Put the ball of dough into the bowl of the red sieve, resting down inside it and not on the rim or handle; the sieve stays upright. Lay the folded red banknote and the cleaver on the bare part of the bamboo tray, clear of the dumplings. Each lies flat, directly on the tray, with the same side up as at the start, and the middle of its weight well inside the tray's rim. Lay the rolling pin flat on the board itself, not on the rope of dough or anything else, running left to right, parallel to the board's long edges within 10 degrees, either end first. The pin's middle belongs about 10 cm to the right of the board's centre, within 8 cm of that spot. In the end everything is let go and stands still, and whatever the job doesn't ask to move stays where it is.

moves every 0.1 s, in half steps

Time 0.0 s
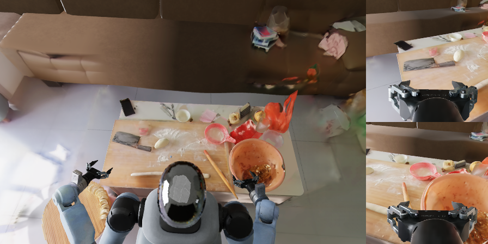C559 R590804351483558579598500521103e571763207 L393804364535559573590500456104e416777233

L513506524497508503494
L527512547494516508494
L534514562494522508489
L537516562493522507492e422480552
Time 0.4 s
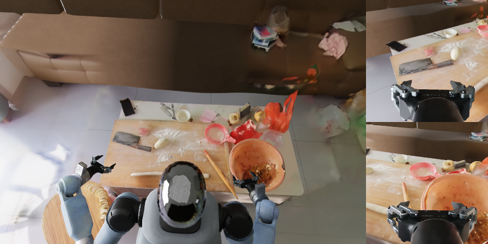C559 R590804351483558579598500521103e571763207 L398806373540563567584503447095e406776241

L534518562492520508488e421474556
L535520561493520510492
L535520561493522510488
L534518562492522508492
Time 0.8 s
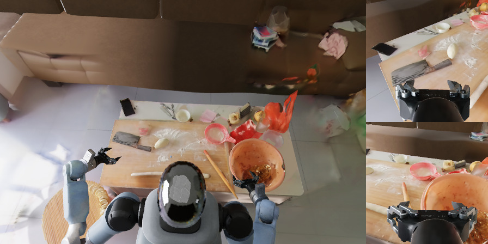C559 R590804351483558579598500521103e571763207 L404809384544568558577505436084e393772252

L534516562492520508488
L534518562492520508492
L534518562494522508488
L532516564494522508492e456466595
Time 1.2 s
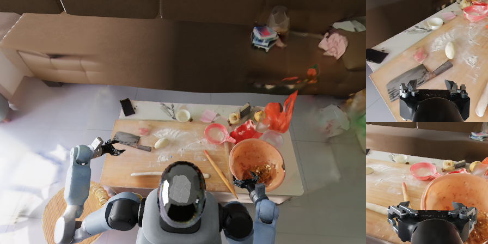C559 R590804351483558579598500521103e571763207 L412813398548575546564506424069e382767272

L534518562492520508488e462464598
L531516562493520510492
L532516564493520510488
L532516564493522510492
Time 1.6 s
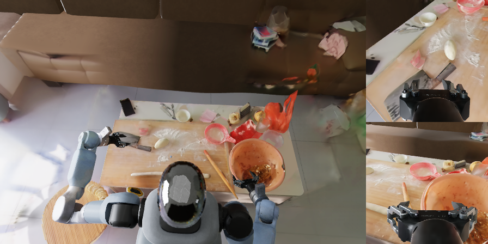C559 R590804351483558579598500521103e571763207 L419817409549580535552505415057e378763291

L532512567493522510488
L532512567494520508491
L535514567493520507487e525486608
L534516565492522508491e531480610
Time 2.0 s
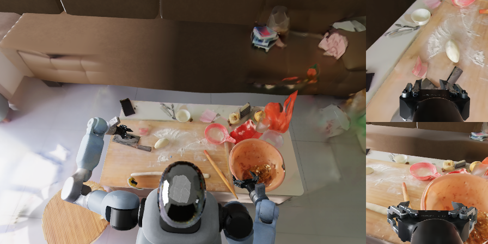C559 R590804351483558579598500521103e571763207 L425820422548585523538504407043e383761312

L528520565491522511489
L531520562493520510493
L520512540496512504500
L513512533497508503500e518474550
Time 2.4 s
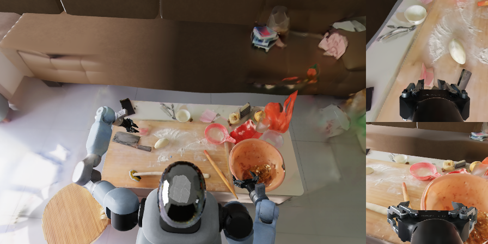C559 R590804351483558579598500521103e571763207 L431824431546588514526502403035e391759329

L510518530496508504500e518470550
L514518531496510507500
L511512525496508504500
L508510520497506503500
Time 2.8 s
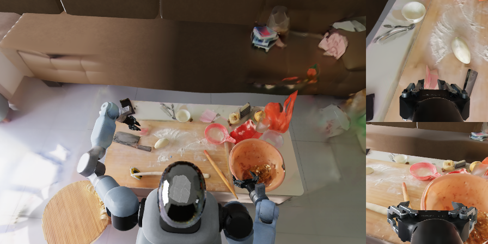C559 R590804351483558579598500521103e571763207 L433827436544590509520500402035e395756337

L504510516
L506510511499504501500e507478521
L504508510e504474521
L497506508499504504500
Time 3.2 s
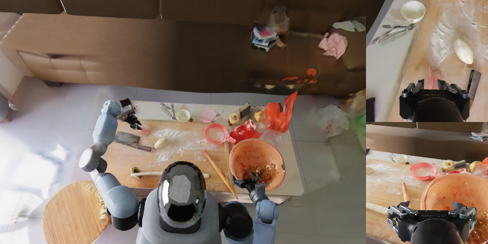C559 R590804351483558579598500521103e571763207 L434829439543590507518499402035e398752342

L500506508
L506506508499504501500
L504506507
L501502504
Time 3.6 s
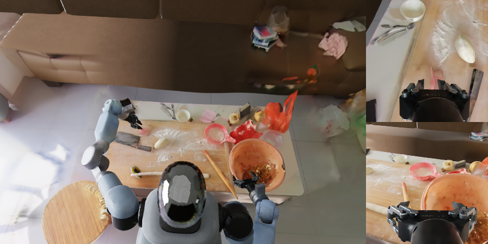C559 R590804351483558579598500521103e571763207 L435830440542590506516499401035e400752344

Le499486507
Le497486506
L494500503
hold
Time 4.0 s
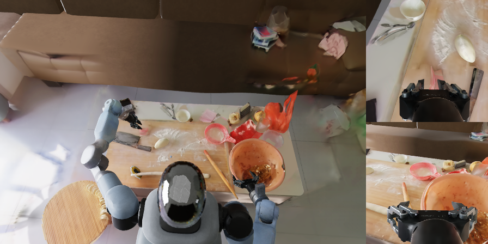C559 R590804351483558579598500521103e571763207 L435830440542591505516499401035e399750345

L504500501
L503500500
L503500500
hold
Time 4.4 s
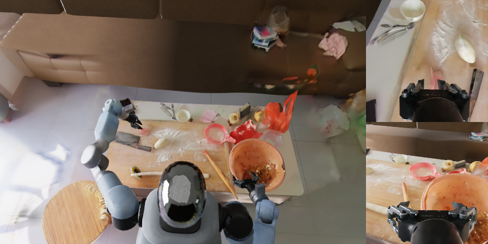C559 R590804351483558579598500521103e571763207 L435830440542591505516499401035e400750345

hold
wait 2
L506520497499504501500
L510538496499506501500
L511544494
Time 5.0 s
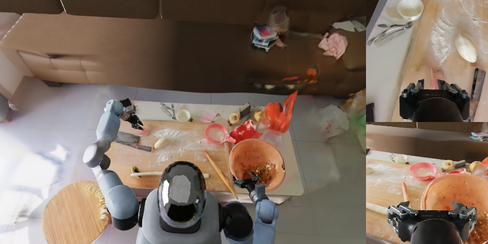C559 R590804351483558579598500521103e571763207 L437834440542591504513499401035e401751346

L506540494
L504534496
L506530497
L503520497500502500466e501496504
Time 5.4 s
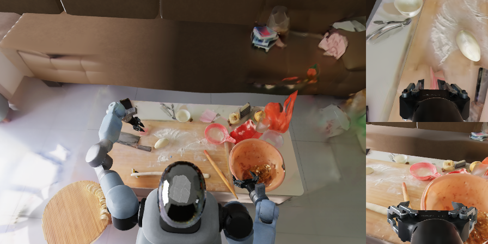C559 R590804351483558579598500521103e571763207 L438839440542591504513499401030e403753347

L500510497500500500466e497494503
L494504497500500503476
L496502499500500503493
L496508499499500501495
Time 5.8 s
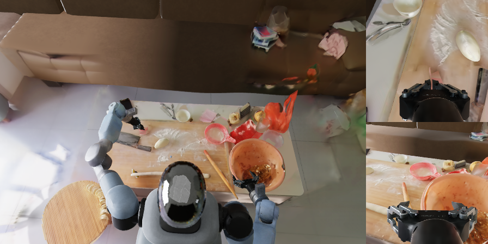C559 R590804351483558579598500521103e571763207 L438839440542591504512499401005e403752347

L496508499
L496508499
L497488497
L496468496
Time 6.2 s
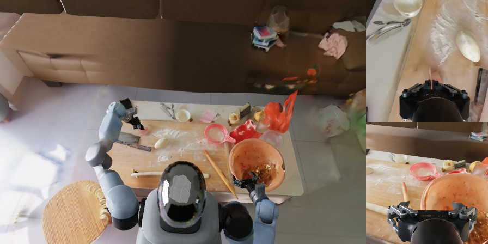C559 R590804351483558579598500521103e571763207 L438839440542591504513498401005e403751347

L497446497
L501434501
L506454503
L506480503
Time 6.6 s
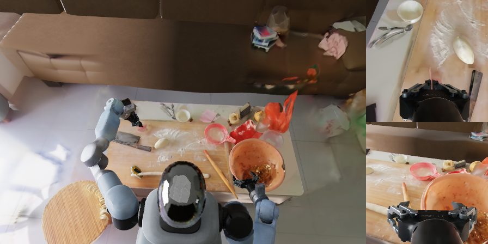C559 R590804351483558579598500521103e571763207 L437829440541591504513499401004e399748346

L504498499
L503498497
L503498497
L503498497
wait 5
L480500480500490500497
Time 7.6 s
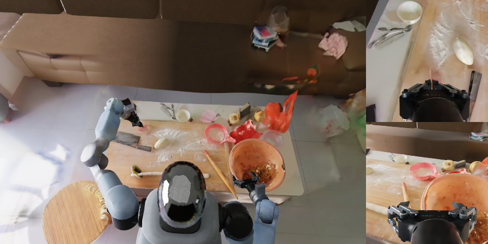C559 R590804351483558579598500521103e571763207 L437829439542591504514498401004e398748344

L460500463500482497497
L445502450500478497497
L452502449499478496497
L455502449499478496497
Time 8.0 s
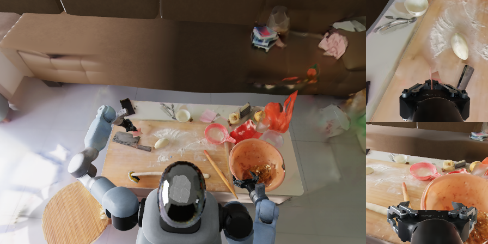C559 R590804351483558579598500521103e571763207 L427829430543590510530497405004e386749331

L452504449499478496497
L451504448500478497497
L451504448499478499497e453478431
L451504448497478497497e458474432
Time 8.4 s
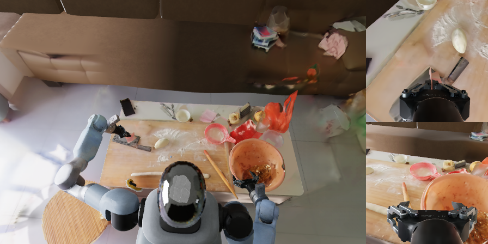C559 R590804351483558579598500521103e571763207 L417829421544588517546495411004e376746317

L448506448497478497497
L448508448497478497497
L448506448499476499497
L449506446500476497497
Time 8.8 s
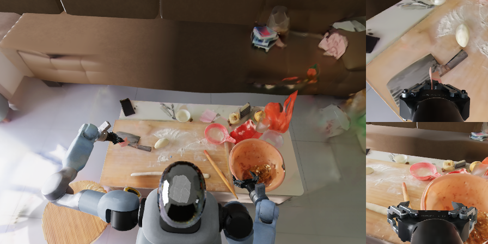C559 R590804351483558579598500521103e571763207 L406829411543587524560492421004e370740304

L449506443497478497497
L448508445497478497497
L448506448497478497497
L445508445497478497497
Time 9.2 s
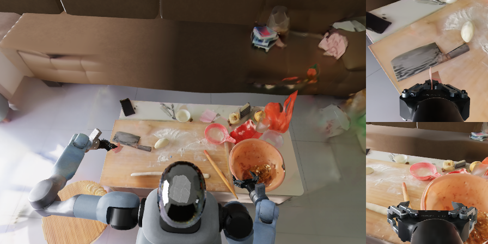C559 R590804351483558579598500521103e571763207 L396829401541586530573489432004e365728294

L446508446499478499497
L446510443497478500497
L448510442496478499497
L446510441494478497497
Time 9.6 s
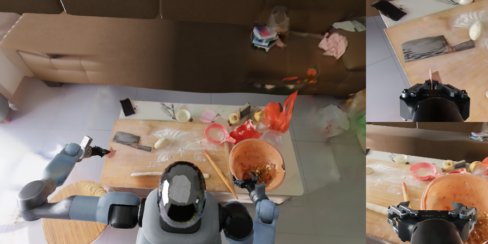C559 R590804351483558579598500521103e571763207 L387829393538585536582487444004e363715289

L444510441496478499497
L445512442496476499497
L446514441496476499497
L448516442497476497497
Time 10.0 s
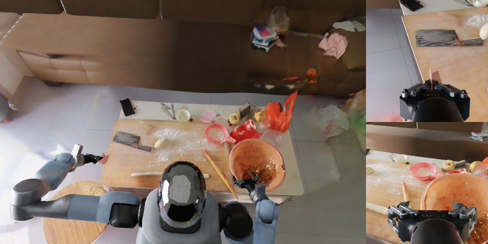C559 R590804351483558579598500521103e571763207 L375830381534585541590483461004e364701289

L445518442497476497497
L445522442496476499497e507468513
L445524445496476499497e506476514
L446528443494476497497
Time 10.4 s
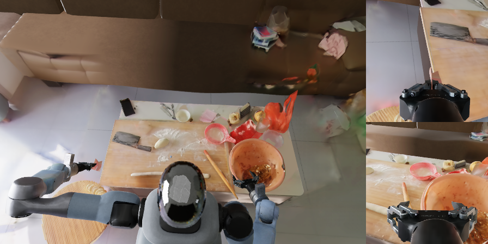C559 R590804351483558579598500521103e571763207 L365834371529584545595480478004e365695290

L445530445497476497497
L444530446497476497497
L445532448497476497497
L448536450497476497497
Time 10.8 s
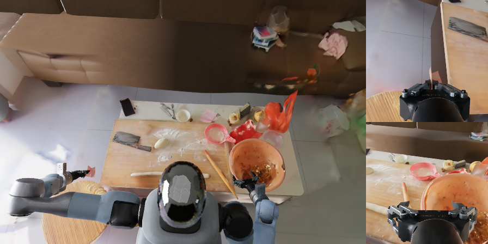C559 R590804351483558579598500521103e571763207 L356838363524584549597477493004e365696290

L452540449497474497497
L452544452497476497497
L452546452497476497497
L452546455497476497497
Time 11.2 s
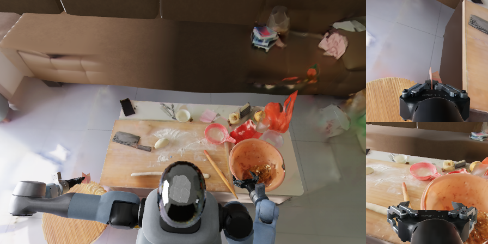C559 R590804351483558579598500521103e571763207 L346847353516584551596474513004e364701290

L455546455497476497497
L456548456497476497497
L455548455497478497497
L453546456497478497497
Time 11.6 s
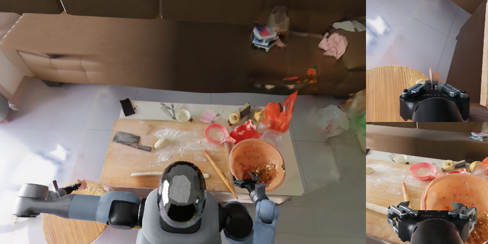C559 R590804351483558579598500521103e571763207 L338856345510584553591471529004e363709290

L452546455496476499497
L455548455497476497497
L455548455497478497497
L455550455497478497497
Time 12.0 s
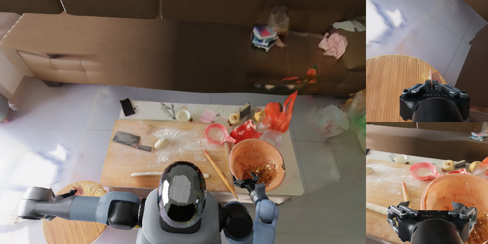C559 R590804351483558579598500521103e571763207 L329865337504585553584469545004e363718289

L455548458497476497497
L460554460497478497497
L465558465496480499497
L477536480497488500497
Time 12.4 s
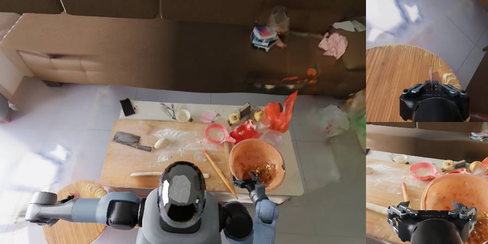C559 R590804351483558579598500521103e571763207 L323876330498586551575467557004e364729287

L482532487
L482536490
L489542489
L487524496e509536483
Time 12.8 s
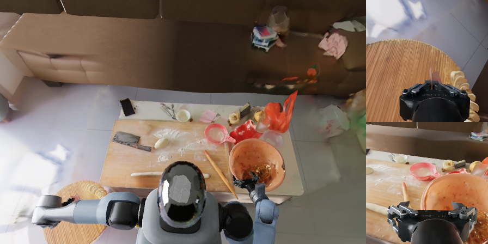C559 R590804351483558579598500521103e571763207 L321883328498586551575468558004e366737285

L486518500e507530484
L489518497
L494520494
L496516499
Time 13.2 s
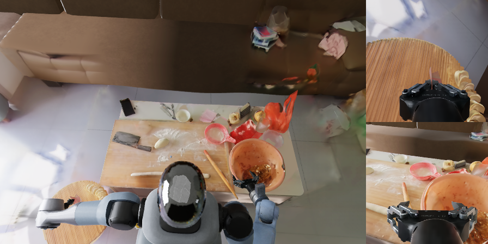C559 R590804351483558579598500521103e571763207 L320886327497586551575468558004e367742283

L496508501
L499508501
L499510501
L500512503
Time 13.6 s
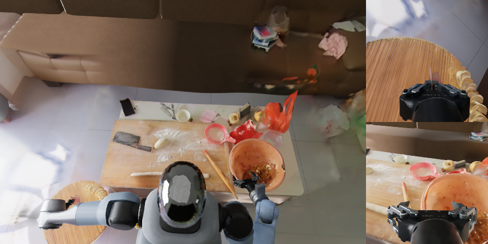C559 R590804351483558579598500521103e571763207 L320888327497586551575468558004e368744283

L499512501
L499510501
L500506500500500500521
L500502500500502500521
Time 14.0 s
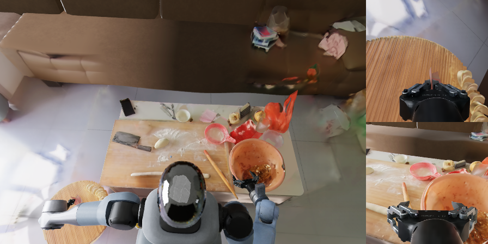C559 R590804351483558579598500521103e571763207 L320889328497586551575468558006e369746283

L499502499500502500517
L499502499500500500506
hold
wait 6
L500468492
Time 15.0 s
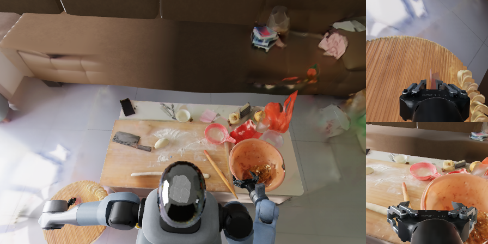C559 R590804351483558579598500521103e571763207 L320889327498586551575467558024e369744283

L501438484
L506414486500508503500
L524412493501516501500
L540416509501526501500
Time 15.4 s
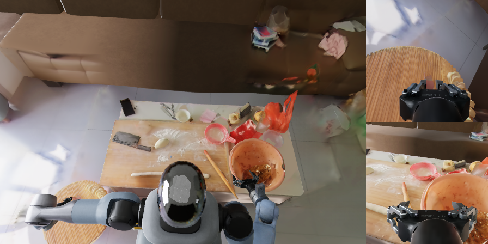C559 R590804351483558579598500521103e571763207 L320874327498585553579469553024e364729285

L545422520500534503500
L548422531503538503500
L545422531503538503500
L544422530501538504506
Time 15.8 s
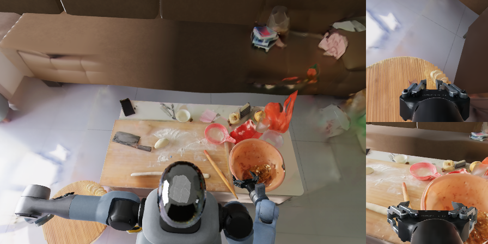C559 R590804351483558579598500521103e571763207 L328858332509585552590471531024e363713290

L544420533503538506506
L545422537504538504506
L548426540504538504500
L549434541504538504500e515442535
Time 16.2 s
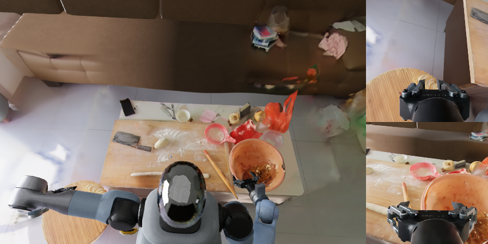C559 R590804351483558579598500521103e571763207 L337841340521584550597475501031e365698295

L552438544504538504500e517446537
L555452538501536504500
L555458538503534503500
L555464541503534503506
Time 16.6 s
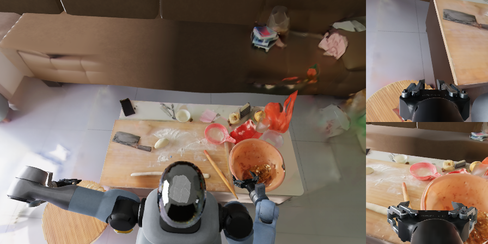C559 R590804351483558579598500521103e571763207 L347831347530584544595479476032e369689300

L555468541503532503506
L556474545504532504506
L558480544504532504500
L559484545503532503500
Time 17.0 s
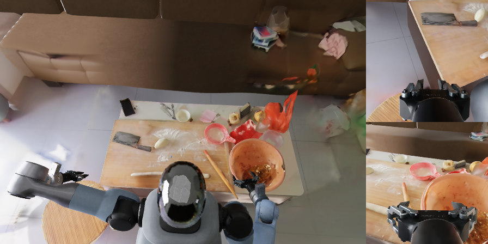C559 R590804351483558579598500521103e571763207 L358827355537585538588482455038e370685303

L561488547503532503500
L561492547504530504500
L562496545503528503500
L562498543503528503500
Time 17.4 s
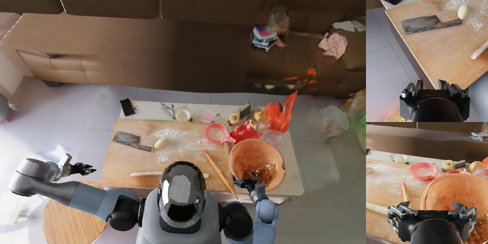C559 R590804351483558579598500521103e571763207 L368826363541585532578485439038e371684305

L562498545503530503500
L562498543503530503505
L564498547503530503505
L564500541503528503506
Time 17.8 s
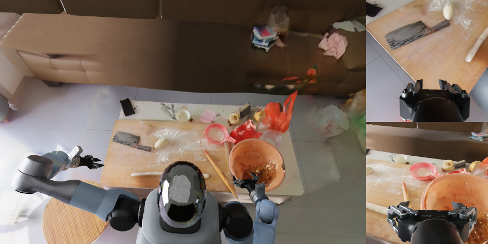C559 R590804351483558579598500521103e571763207 L381826373545586524562489422042e371686308

L565500543503528503500
L564500541503530503500e499522516
L564498544503530503500e500522523
L562498545503528503500
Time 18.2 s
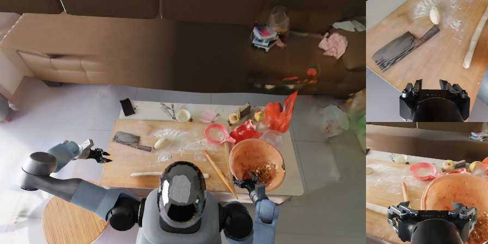C559 R590804351483558579598500521103e571763207 L392826380547587518548492412044e371689311

L559500543501530504500
L559502543501530504500
L559502540501530504500
L559504537501530504505
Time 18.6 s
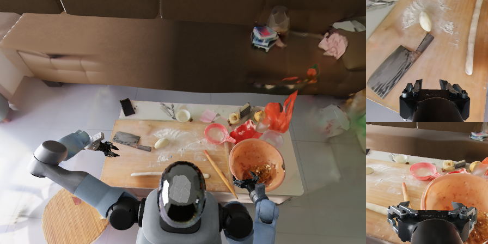C559 R590804351483558579598500521103e571763207 L403826389547588509529495405044e376690323

L559504540501530504505e532510558
L558506538501532504506e534514559
L558506541503532503500
L558512541501534504500
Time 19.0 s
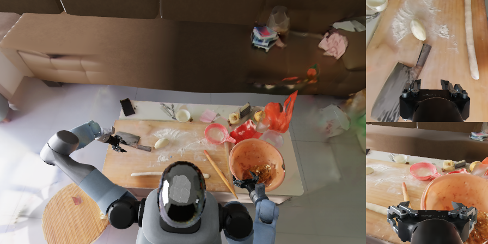C559 R590804351483558579598500521103e571763207 L416826398545589500505497400051e385691336

L554516537501532504500
L535512524501520504500
L525516517500514503500
L525518517500514503500
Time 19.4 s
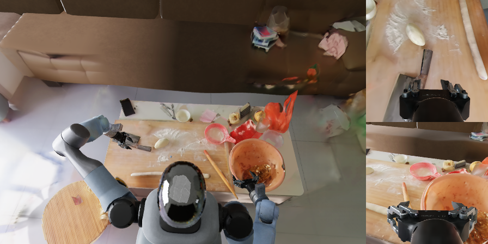C559 R590804351483558579598500521103e571763207 L424829403542590495491498400051e392694345

L530516518501516501500
L524512516501512501500
L517514511499510501500
L516512507499510501500
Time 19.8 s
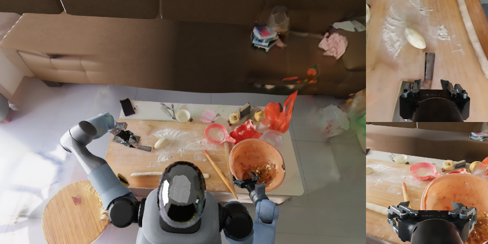C559 R590804351483558579598500521103e571763207 L427831406541591492484499401051e396696350

L513510507500508500500e506514508
L510508504e503512506
L510508504500504500500
L508508503501506501500
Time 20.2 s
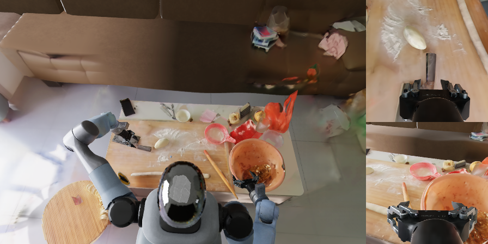C559 R590804351483558579598500521103e571763207 L429833407540591491480499402051e398698351

L513508504501506501500
L510506504500506500500
L507504501
hold
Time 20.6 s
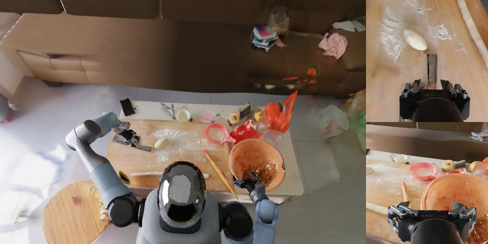C559 R590804351483558579598500521103e571763207 L430834408540591490477500403051e399699353

L503502497
L503502497
L503502497
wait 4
L497520497499502501500
L497538494497506503500
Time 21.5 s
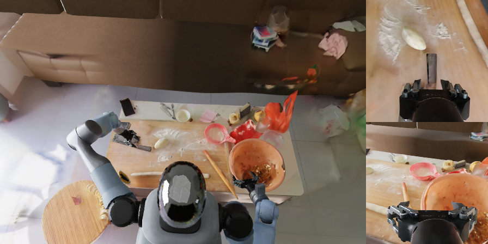C559 R590804351483558579598500521103e571763207 L431836408539591489476499403051e400701354

L499542493
L503536497
L503528500
L504526499e493524499
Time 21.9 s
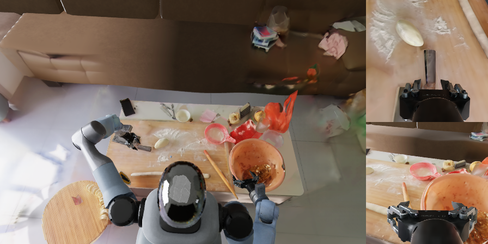C559 R590804351483558579598500521103e571763207 L431843407538592487474498404051e402705356

L501514501501498499460e490516496
L501504501501498499460
L499500504500498500460
L499500501500500500474
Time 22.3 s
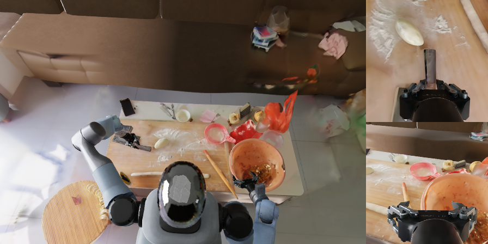C559 R590804351483558579598500521103e571763207 L431844407539591488474498403027e401707355

L499500501500500500474
L499498501500500500474
L499480501
L499462501
L501440504
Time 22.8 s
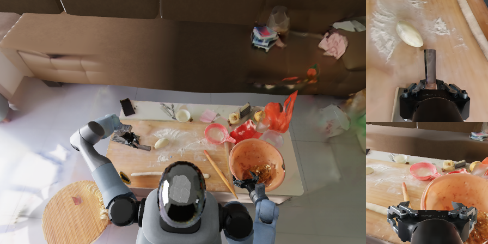C559 R590804351483558579598500521103e571763207 L431840407538591487474497403027e400704354

L501432504
L503456503e480474480
L503482503e486492489
L506496500
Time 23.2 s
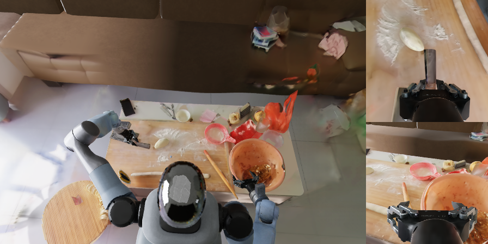C559 R590804351483558579598500521103e571763207 L431833407538592488474498403027e398700352

L504498499
hold
hold
hold
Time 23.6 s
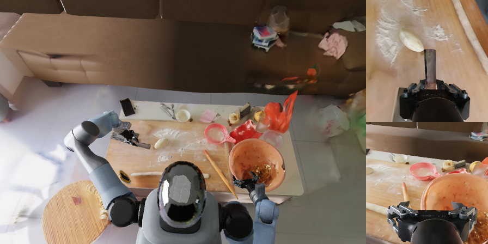C559 R590804351483558579598500521103e571763207 L431833407538591487474498403027e397699351

hold
L482492482500492500490
L465484462500486500490
L451484448500484500490
L455486446500484500490
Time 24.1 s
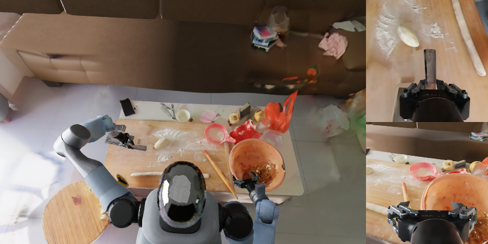C559 R590804351483558579598500521103e571763207 L424830400539592491483498401027e389696343

L456490445501484499490
L455492443501484499490e444492426
L455498443500484500490
L458498446500484500490
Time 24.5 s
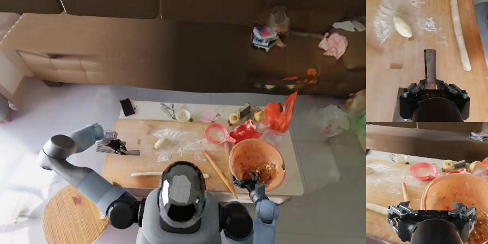C559 R590804351483558579598500521103e571763207 L414829389540592496495498400027e379694329

L456500448500484500490
L455500446501484499490
L455502446501484499490e455520409
L456500448501482499490e456526402
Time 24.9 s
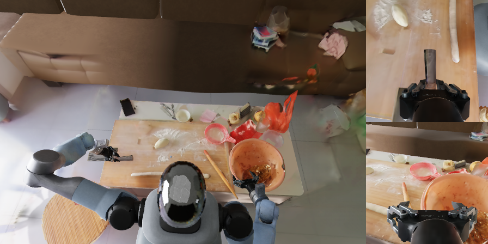C559 R590804351483558579598500521103e571763207 L404830378540592501507498400027e371695313

L458500449500482497490
L458498449499484499490
L455500449500484500490
L455498449503484500490e503462469
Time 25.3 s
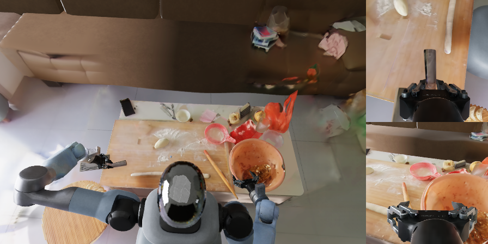C559 R590804351483558579598500521103e571763207 L395830367540591506519498402027e367696299

L452500446500484500490e511448489
L448500442499484501490
L448502442499484501490
L448504439499484501490
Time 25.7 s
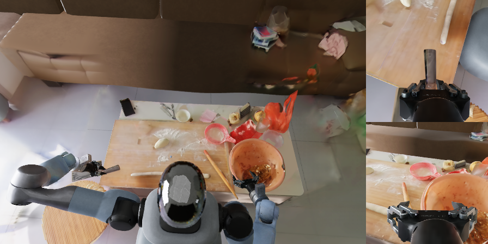C559 R590804351483558579598500521103e571763207 L385830357539591511530499405027e369687298

L448504442499484501490
L446502441499484501490
L446502441499484501490
L444504441499484501490
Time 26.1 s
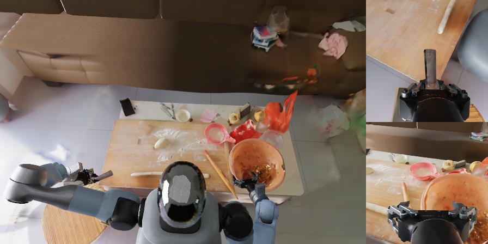C559 R590804351483558579598500521103e571763207 L376831346538591515541498409027e371682298

L444508443499484501490
L442510445500482503490
L444516443500482503490
L445520442499482501490
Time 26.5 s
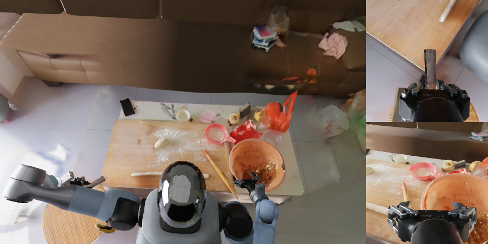C559 R590804351483558579598500521103e571763207 L366833336536591520551499414027e370683298

L448528445499480501490e487524479
L449532446499480501490e486530477
L452538452499480501490
L452540455500482503490
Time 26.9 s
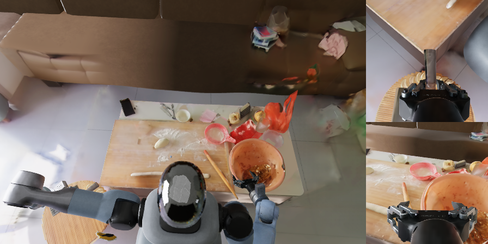C559 R590804351483558579598500521103e571763207 L357840327533591525563499422027e368689295

L455546455500482503490
L459552453499482501490
L462556459499482501490
L462558462499484501490
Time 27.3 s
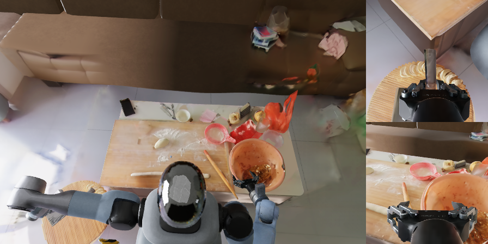C559 R590804351483558579598500521103e571763207 L351851319529591529572499431027e365699293

L465558465499484501490
L465560465499484501490
L468562465499484501490
L468562465499484501490
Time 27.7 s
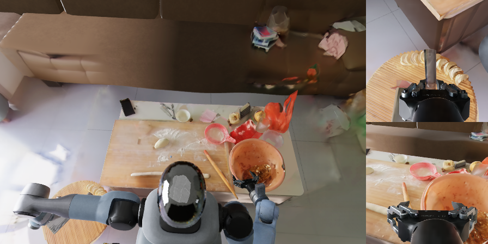C559 R590804351483558579598500521103e571763207 L346862315526591532579499439027e363710290

L469562466499484501490
L468562467499486501490
L470564470499488501490
L470562473500488503490
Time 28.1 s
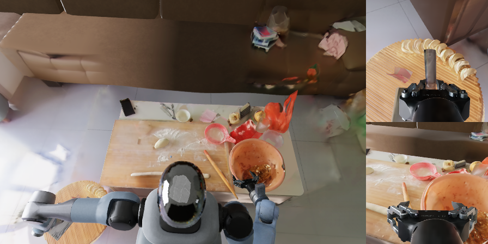C559 R590804351483558579598500521103e571763207 L342875310523591535585498448027e364725286

L477538480499492504490
L482532484
L480534489
L487540487
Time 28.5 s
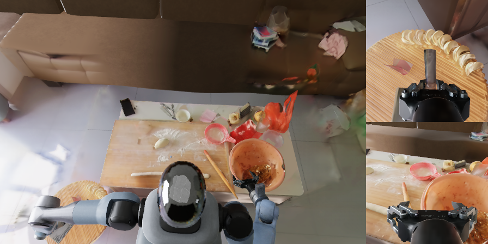C559 R590804351483558579598500521103e571763207 L340884306521591535587498451027e365735284

L487524493
L484516499
L487516499
L493518496e509528480
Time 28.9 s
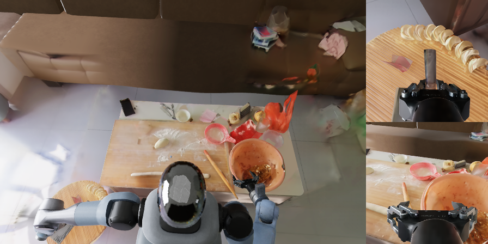C559 R590804351483558579598500521103e571763207 L339889306521591535587499451027e367741282

L493514496e509522480
L487506496
L490506493
L493508493
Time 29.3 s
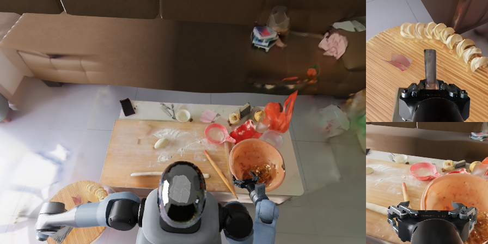C559 R590804351483558579598500521103e571763207 L338891306521591535587499451027e368744280

L494510494
L493508499
L493506499
L493502499500502500518
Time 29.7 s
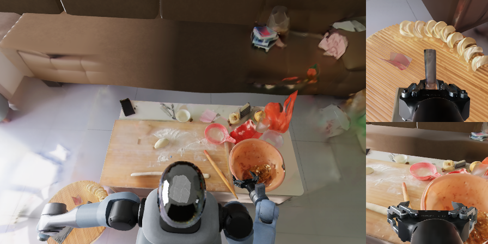C559 R590804351483558579598500521103e571763207 L338893306521591535587499451027e369746279

L494500497500502500518e501504490
L493498499499500501516
L496500493499498501506
L500502492
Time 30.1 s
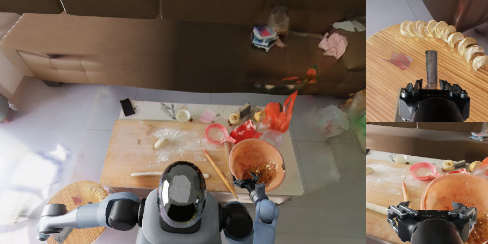C559 R590804351483558579598500521103e571763207 L338893306521591535587499451044e369746278

L500500494
L499500496
hold
hold
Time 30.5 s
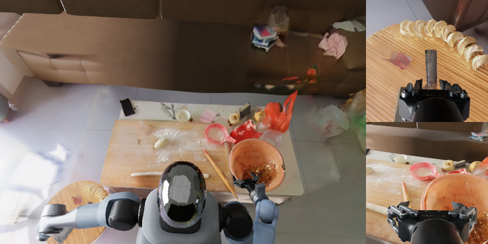C559 R590804351483558579598500521103e571763207 L338893306521591535587499451044e369746278

hold
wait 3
L497476494
L494450492
L499424487
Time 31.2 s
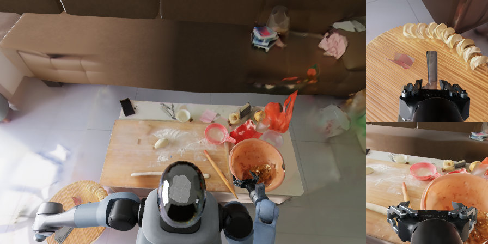C559 R590804351483558579598500521103e571763207 L336886305520592535587500451044e367738280

L513414484
L530414482
L538416485
L540430486
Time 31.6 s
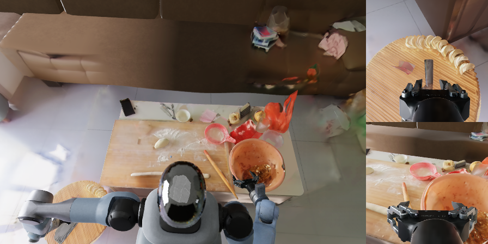C559 R590804351483558579598500521103e571763207 L338870304519591536587501451044e363720286

L533442487
L521470490
L510490493
L506500497
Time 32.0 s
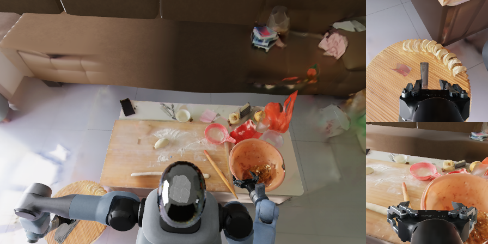C559 R590804351483558579598500521103e571763207 L342863302520592535587499451044e363712291

hold
hold
hold
hold
R479512510490496496481
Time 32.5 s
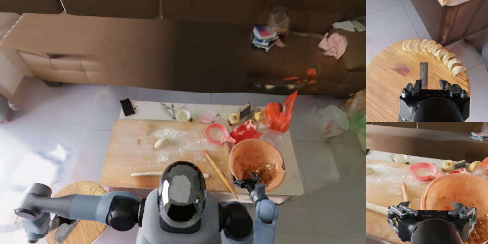C559 R590805351484560578598500521101e575762207 L342863302521592535587499451044e363712291

R458526520480492489481
R441524528477488486467e684428534
R438524528477488486477e774350571
R431544513469484483468e793320640
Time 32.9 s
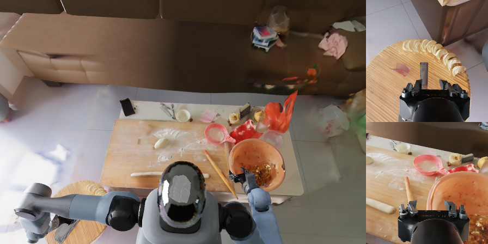C559 R583807357485569571597495524069e600754213 L342863302521592535587499451044e363712291

R425550510466482483479e747348705
R431552510465482482487e689380749
R442546515466482480500e618418752
R463542523470484479500
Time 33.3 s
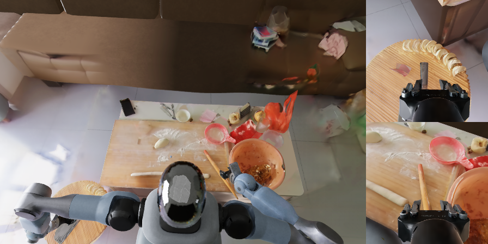C559 R568817360486585551593493537049e638730257 L342863302521592535587499451044e363712291

R479544524470486476500e528458715
R493536518476490479500e517458673
R514530514479492479500e514452641
R528540514476492473500e507440654
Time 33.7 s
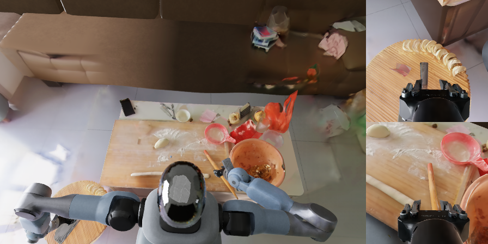C559 R560821361484589544591495542049e641731275 L342863302521592535587499451044e363712291

R537548514475492472500e498434660
R538552516473492470500e491434658
R542548517476492470500e487434648
R549540518480492472500e484434626
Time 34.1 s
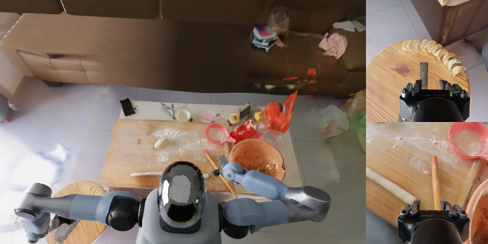C559 R559827361488593534589495545049e640728290 L342863302521592535587499451044e363712291

R551530517486494477500e486440596
R540518517493496484500e489458559
R518512510496498493500
R504512501496498496500
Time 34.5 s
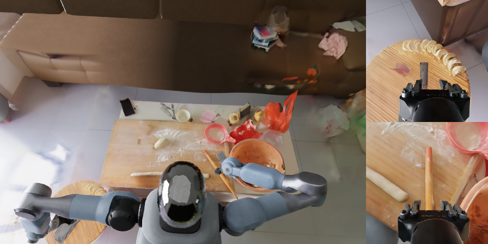C559 R565832363497596527586489549049e638719304 L342863302521592535587499451044e363712291

R504512501494498497500
R504512501494498497500e490480533
R504508504e491476528
R503502503
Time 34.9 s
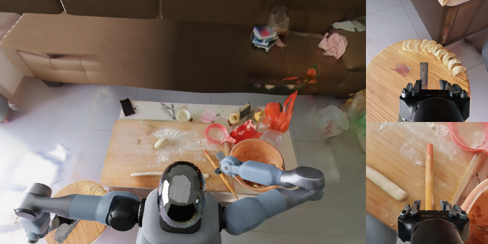C559 R566834363499597524586489550049e637717308 L342863302521592535587499451044e363712291

hold
hold
hold
R500520503
R500538506
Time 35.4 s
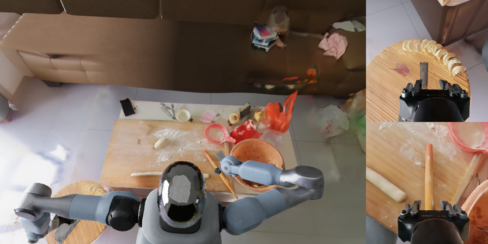C559 R566836364498597524586489550049e636717310 L342863302521592535587499451044e363712291

R503544503
R503536503e486492534
R501530501e483484537
R504524504
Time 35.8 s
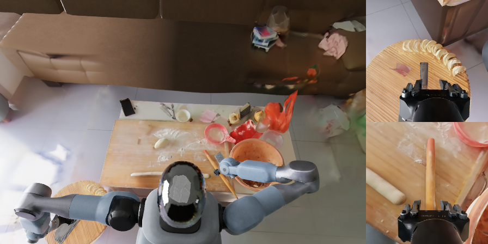C559 R566842364498597524586489550049e634717315 L342863302521592535587499451044e363712291

R503514503500502500460
R501504501500502500460
R499502499500500500462
R500502500500500500473
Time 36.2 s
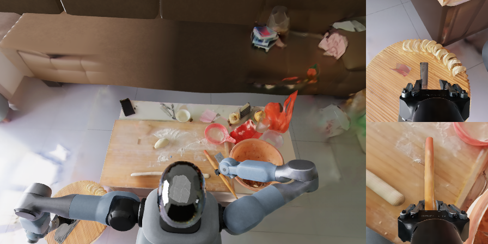C559 R566844365498597524586489550028e633717316 L342863302521592535587499451044e363712291

R500502500500500500473
R500502500500500500473
R499484499
R499466499
R486454494e499464504
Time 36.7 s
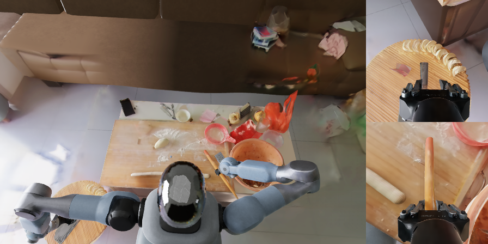C559 R566842364499597523586489550028e634716315 L342863302521592535587499451044e363712291

R475454491e493460516
R462460482
R455464477
R467478484
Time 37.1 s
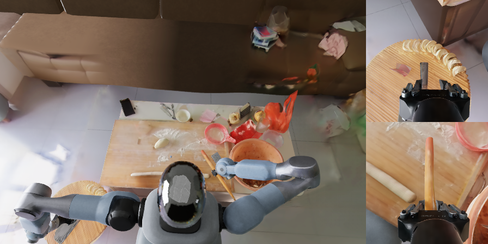C559 R559834360499597523586489549028e632711319 L342863302521592535587499451044e363712291

R486488497e493488510
R500496503e496488507
R499496501
hold
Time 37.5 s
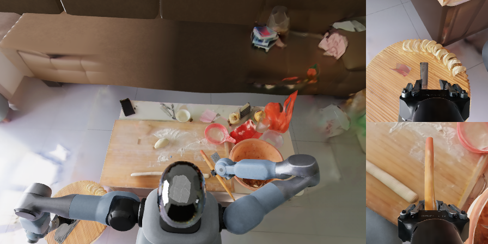C559 R559833360499597524586489549028e631709320 L342863302521592535587499451044e363712291

hold
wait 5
R476498513500486500490
R452498525500474500490
R441496540501470499490
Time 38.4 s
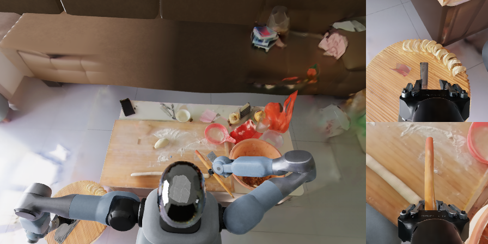C559 R552832363495597523580490560028e627708326 L342863302521592535587499451044e363712291

R442496541501472499490e443468571
R439496541503470500490e439462569
R445498544504468499490
R446502540501468499490
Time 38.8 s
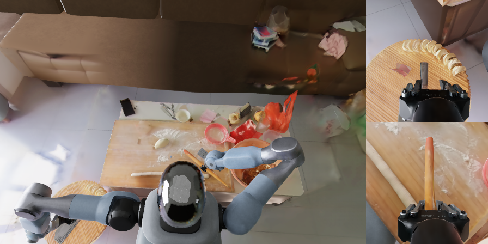C559 R539832369490597522564489576028e616703339 L342863302521592535587499451044e363712291

R443500540500468500490e436470552
R442500541501468499490e426464554
R443500545503468497490
R443504542501470499490
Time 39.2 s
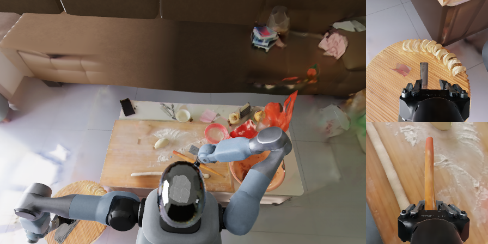C559 R528832375486597519546490588028e604698348 L342863302521592535587499451044e363712291

R443502542503470500490
R442502541503470500490e418468537
R441502540500470500490e407462537
R445502547503468497490
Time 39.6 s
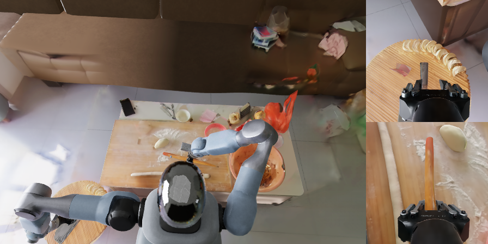C559 R514833382481597515522490597028e588694355 L342863302521592535587499451044e363712291

R449506548504470499490
R467506530503482500490
R477516523500490500490
R475524517500490500490e463514514
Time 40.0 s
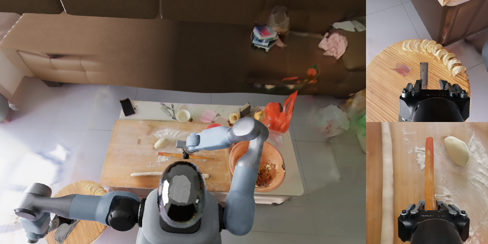C559 R506835388480597513509489599028e579694359 L342863302521592535587499451044e363712291

R472524520500490500490e463518514
R484516516
R491518511
R492518506
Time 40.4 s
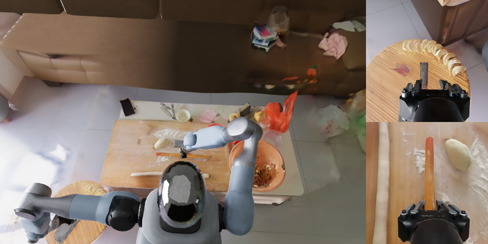C559 R503838390480597512506489599028e575696360 L342863302521592535587499451044e363712291

R493520504
R494516506
R497510506
R500510503
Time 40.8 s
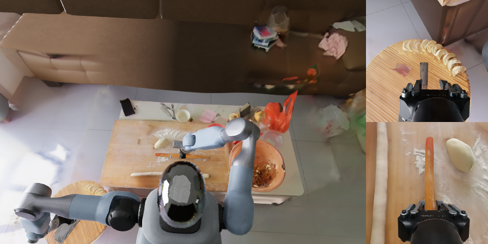C559 R502841390479597512506489599028e573699361 L342863302521592535587499451044e363712291

R500512503e510518501
R500514500e510520501
R500514500
R501508504
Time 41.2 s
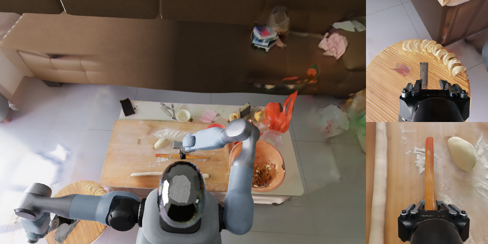C559 R502843390479597512506489599028e574702362 L342863302521592535587499451044e363712291

R501504504500500500514
R500502503500500500513
R501502501501500501512
hold
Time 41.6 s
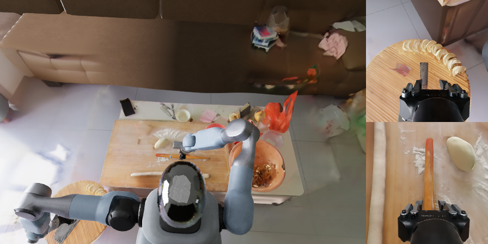C559 R502843391479597512506489599040e574702362 L342863302521591535587499451044e363712291

hold
hold
hold
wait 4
R496468501
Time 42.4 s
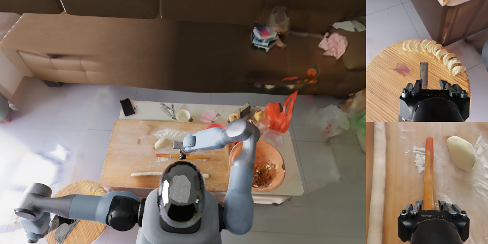C559 R502843390479597512506489599040e574701361 L342863302521591535587499451044e363712291

R492436506500496500500
R470416524503482506515
R456420538503470511515
R452438545503470511521e503486497
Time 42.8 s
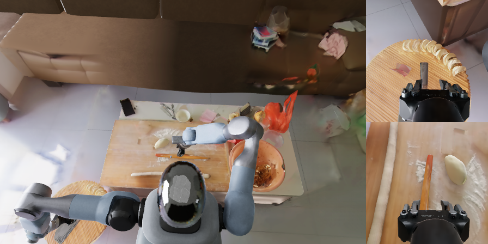C559 R496829394473596509491489599055e574693360 L342863302521591535587499451044e363712291

R452452551504474510513e504508501
R445472547503476511518
R445482549503476511512
R443496551503476508517e480550514
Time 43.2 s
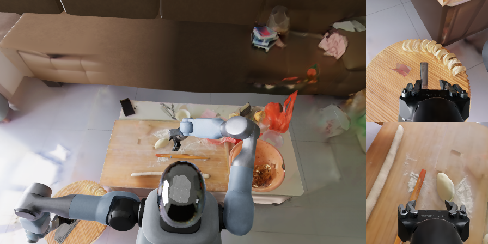C559 R486824402465594504473486595075e572696361 L342863302521591535587499451044e363712291

R448504552503478508511e484564516
R462506530500490508507
R472508528501490507500
R470512524503486506500
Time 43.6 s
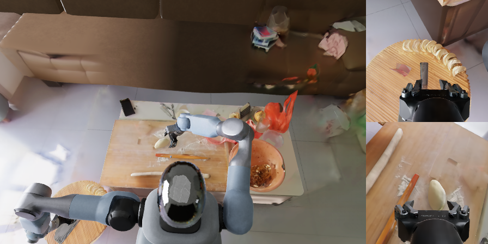C559 R480825408460592501464484592083e569704363 L342863302521591535587499451044e363712291

R472516525501486504500e487554507
R479512521500490503500e497556503
R479508518500494506500
R484506516501494504500
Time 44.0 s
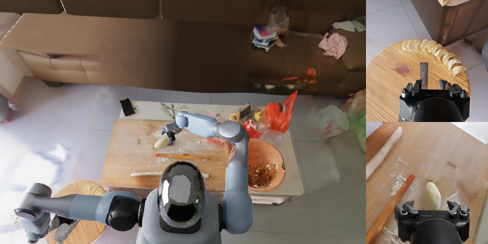C559 R475828412457590498457482588083e567714364 L342863302521591535587499451044e363712291

R487506510
R489506508500496503500e500532500
R489504508e501536499
R489504508499498504500
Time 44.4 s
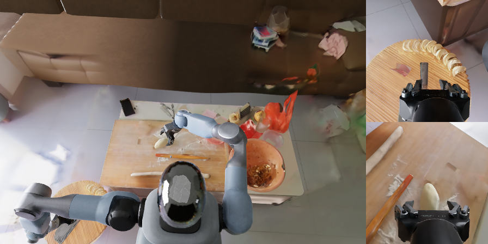C559 R473830413456590497454481587083e566719364 L342863302521591535587499451044e363712291

R490504510500496503500
R492504506
R494502503e501518499
Re504514499
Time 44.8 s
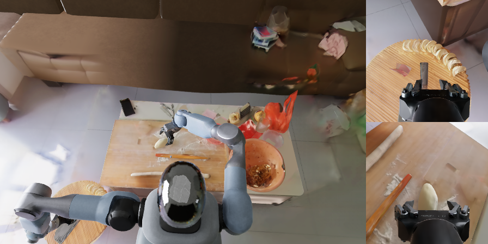C559 R472831414456590496452480586083e565721364 L342863302521591535587499451044e363712291

R496498501
R499496501
R499496501
hold
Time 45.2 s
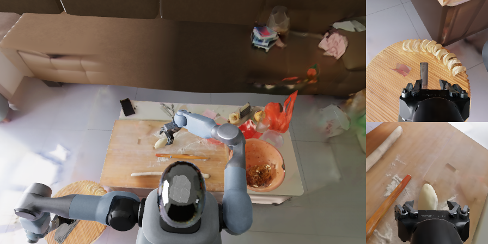C559 R472831414456589496453481586083e566722364 L342863302521591535587499451044e363712291

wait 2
R497518503500492500500
R496538504500486500500
R496548501500490500500
R497544500e489550494
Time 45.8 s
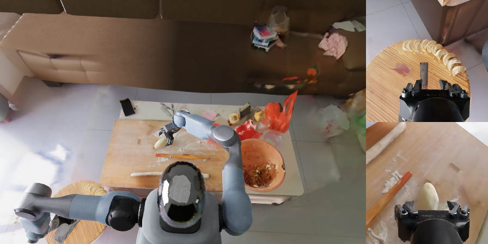C559 R471837415456590493447480582083e561727363 L342863302521591535587499451044e363712291

R494534500e496546493
R490528496
R493524499
R492522497
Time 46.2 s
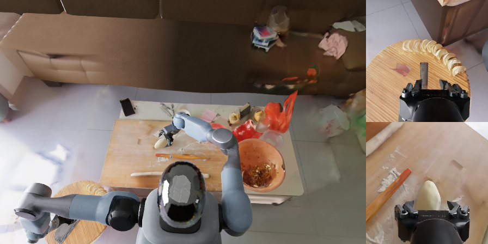C559 R470842415456589493447480583083e560733362 L342863302521591535587499451044e363712291

R494516497500500500460
R500508497500500500460e501518496
R500504497500500500460e504514496
R499502499499502501460
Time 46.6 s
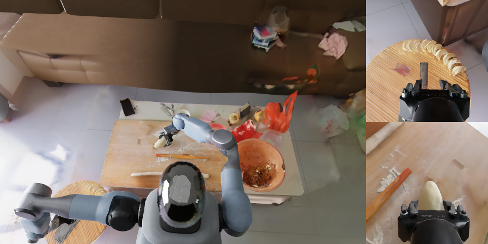C559 R470843415456589493447480583062e560735362 L342863302521591535587499451044e363712291

R499502499500500500460
R499502499500500500460
R499476499
R499450499
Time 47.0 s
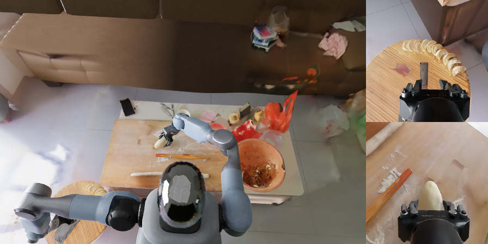C559 R470843414456590493448480583062e560734362 L342863302521591535587499451044e363712291

R496422501
R496410504e533470501
R496442501e524490499
R494474500
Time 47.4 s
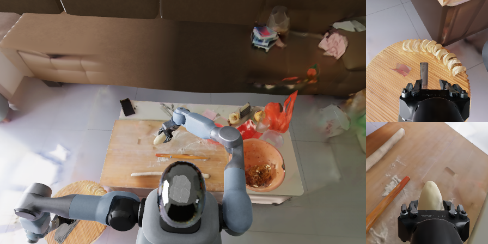C559 R470829415456589494448480583062e566729363 L342863302521591535587499451044e363712291

R499496496
hold
hold
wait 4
R525486506500504500490
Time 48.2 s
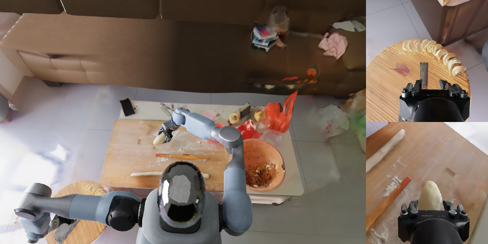C559 R470828414456589493448480583062e567728362 L342863302521591535587499451044e363712291

R549474510500508500490
R565468514500512500490
R559468509500510500490
R559472506501510501490e562500483
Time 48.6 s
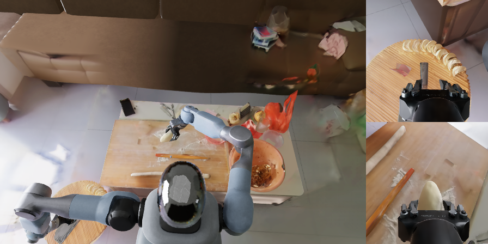C559 R483823417456590497454480587062e578725361 L342863302521591535587499451044e363712291

R562474509501510501490e564504479
R564482507499510501490
R562488506499510501490
R566490510499510501490
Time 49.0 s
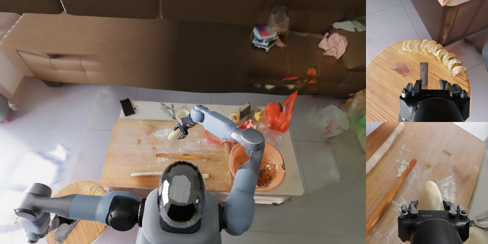C559 R495820418456590500460481590062e589725357 L342863302521591535587499451044e363712291

R568492511500510500490
R566494510500510500490
R566496510501510501490e547508473
R568498511501510501490e545512472
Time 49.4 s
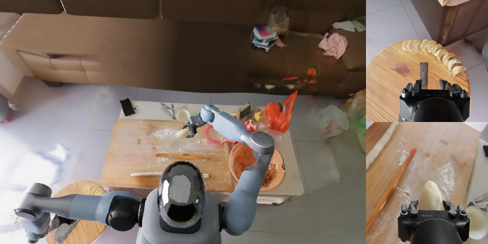C559 R511819421456589504468480593062e600725352 L342863302521591535587499451044e363712291

R568500509499512501490
R568500509499510501490
R569500510500510500490
R568500511500510500490
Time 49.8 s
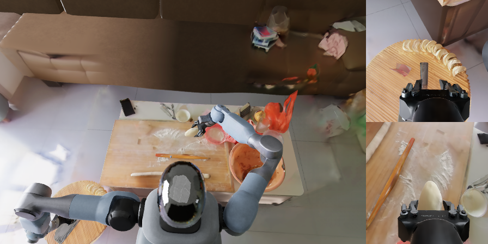C559 R525819423456589507475480595062e607725346 L342863302521591535587499451044e363712291

R566500510500510500490
R569500510500510500490e531510472
R571500511500512500490e531512472
R569500513500512503490
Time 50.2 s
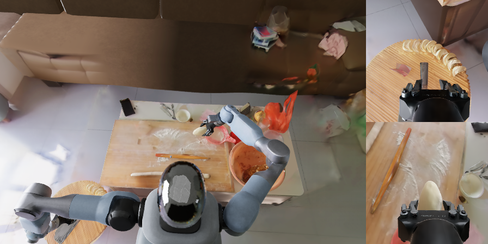C559 R539819425457589510482480596062e613726341 L342863302521591535587499451044e363712291

R571500511499510501490
R574500511500512500490
R569500513500512500490
R568504511500512500490
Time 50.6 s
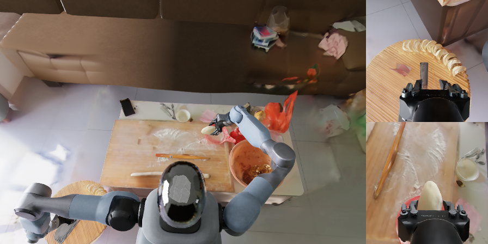C559 R554819427458590513490480598062e618726337 L342863302521591535587499451044e363712291

R568512511500512500490
R561532510501510501490e510526484
R549548510500508503490e501534490
R525536503
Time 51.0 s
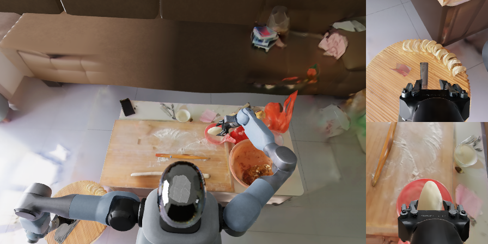C559 R565825429458589516496481598062e619730334 L342863302521591535587499451044e363712291

R511534503
R499536504
R501544499
R504530499
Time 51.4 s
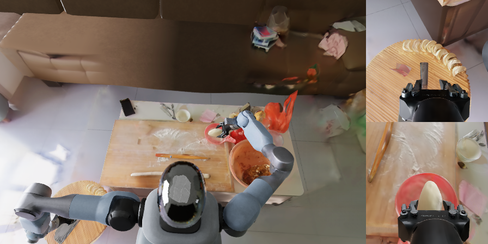C559 R566832429458589516496481598062e618733335 L342863302521591535587499451044e363712291

R501522501
R499522501
R499524499
R500520500
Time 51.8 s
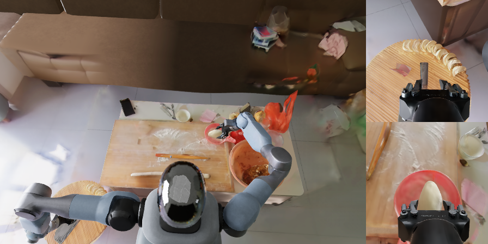C559 R566836429458589516497480598062e617734335 L342863302521591535587499451044e363712291

R499512501
R497510500
R497512500
R499514499
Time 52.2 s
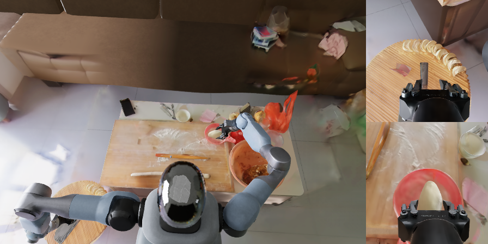C559 R566838429458589516497480598062e616735336 L342863302521591535587499451044e363712291

R499514499
R500510500
R499506501500498500514
R499504501500498500513
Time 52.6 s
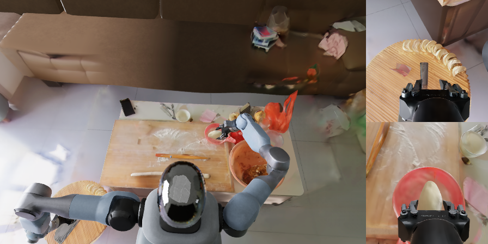C559 R566839430458589516496480598062e616736336 L342863302521591535587499451044e363712291

R497502500499500499511
hold
Re501508496
Re501510496
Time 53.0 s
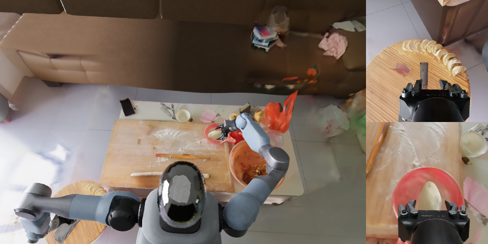C559 R566839430458589516496481598074e615736336 L342863302521591535587499451044e363712291

R497502497
R500504497
hold
hold
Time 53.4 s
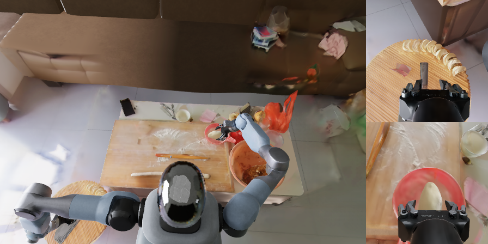C559 R566839429458589516496481598074e615737336 L342863302521591535587499451044e363712291

hold
hold
hold
R507470499
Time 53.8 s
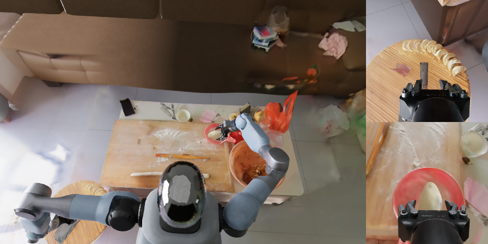C559 R566839429458589516496481598074e615737336 L342863302521591535587499451044e363712291

R514442494
R518406496
R514392492
R501388484
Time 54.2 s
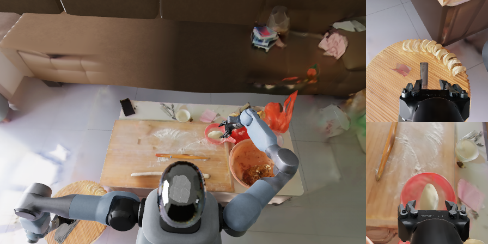C559 R569822427459590515497482598074e622730331 L342863302521591535587499451044e363712291

R492390477e535472462
R487406476e528484466
R486420480
R493458487
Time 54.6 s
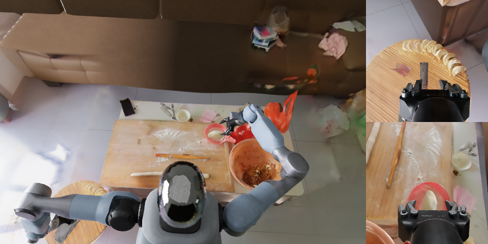C559 R568806422458590515496481598074e627726326 L342863302521591535587499451044e363712291

R497482497
hold
hold
hold
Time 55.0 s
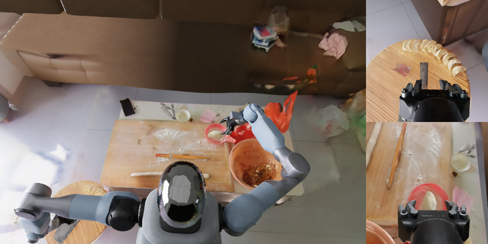C559 R568805422458589516496481598074e627725325 L342863302521591535587499451044e363712291

hold
hold
hold
hold
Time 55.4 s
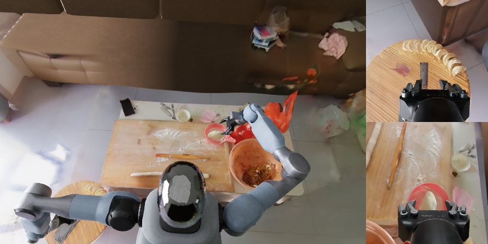C559 R568805422458589516496481598074e627725325 L342863302521591535587499451044e363712291

hold
hold
hold
hold
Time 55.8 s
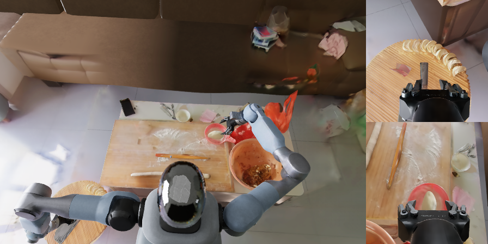C559 R568804422458589516496481598074e627725325 L342863302521591535587499451044e363712291

hold
hold
hold
hold
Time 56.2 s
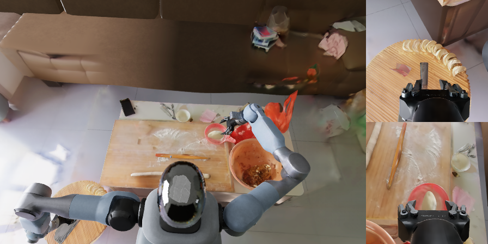C559 R568804422458589516496481598074e627725325 L342863302521591535587499451044e363712291

done
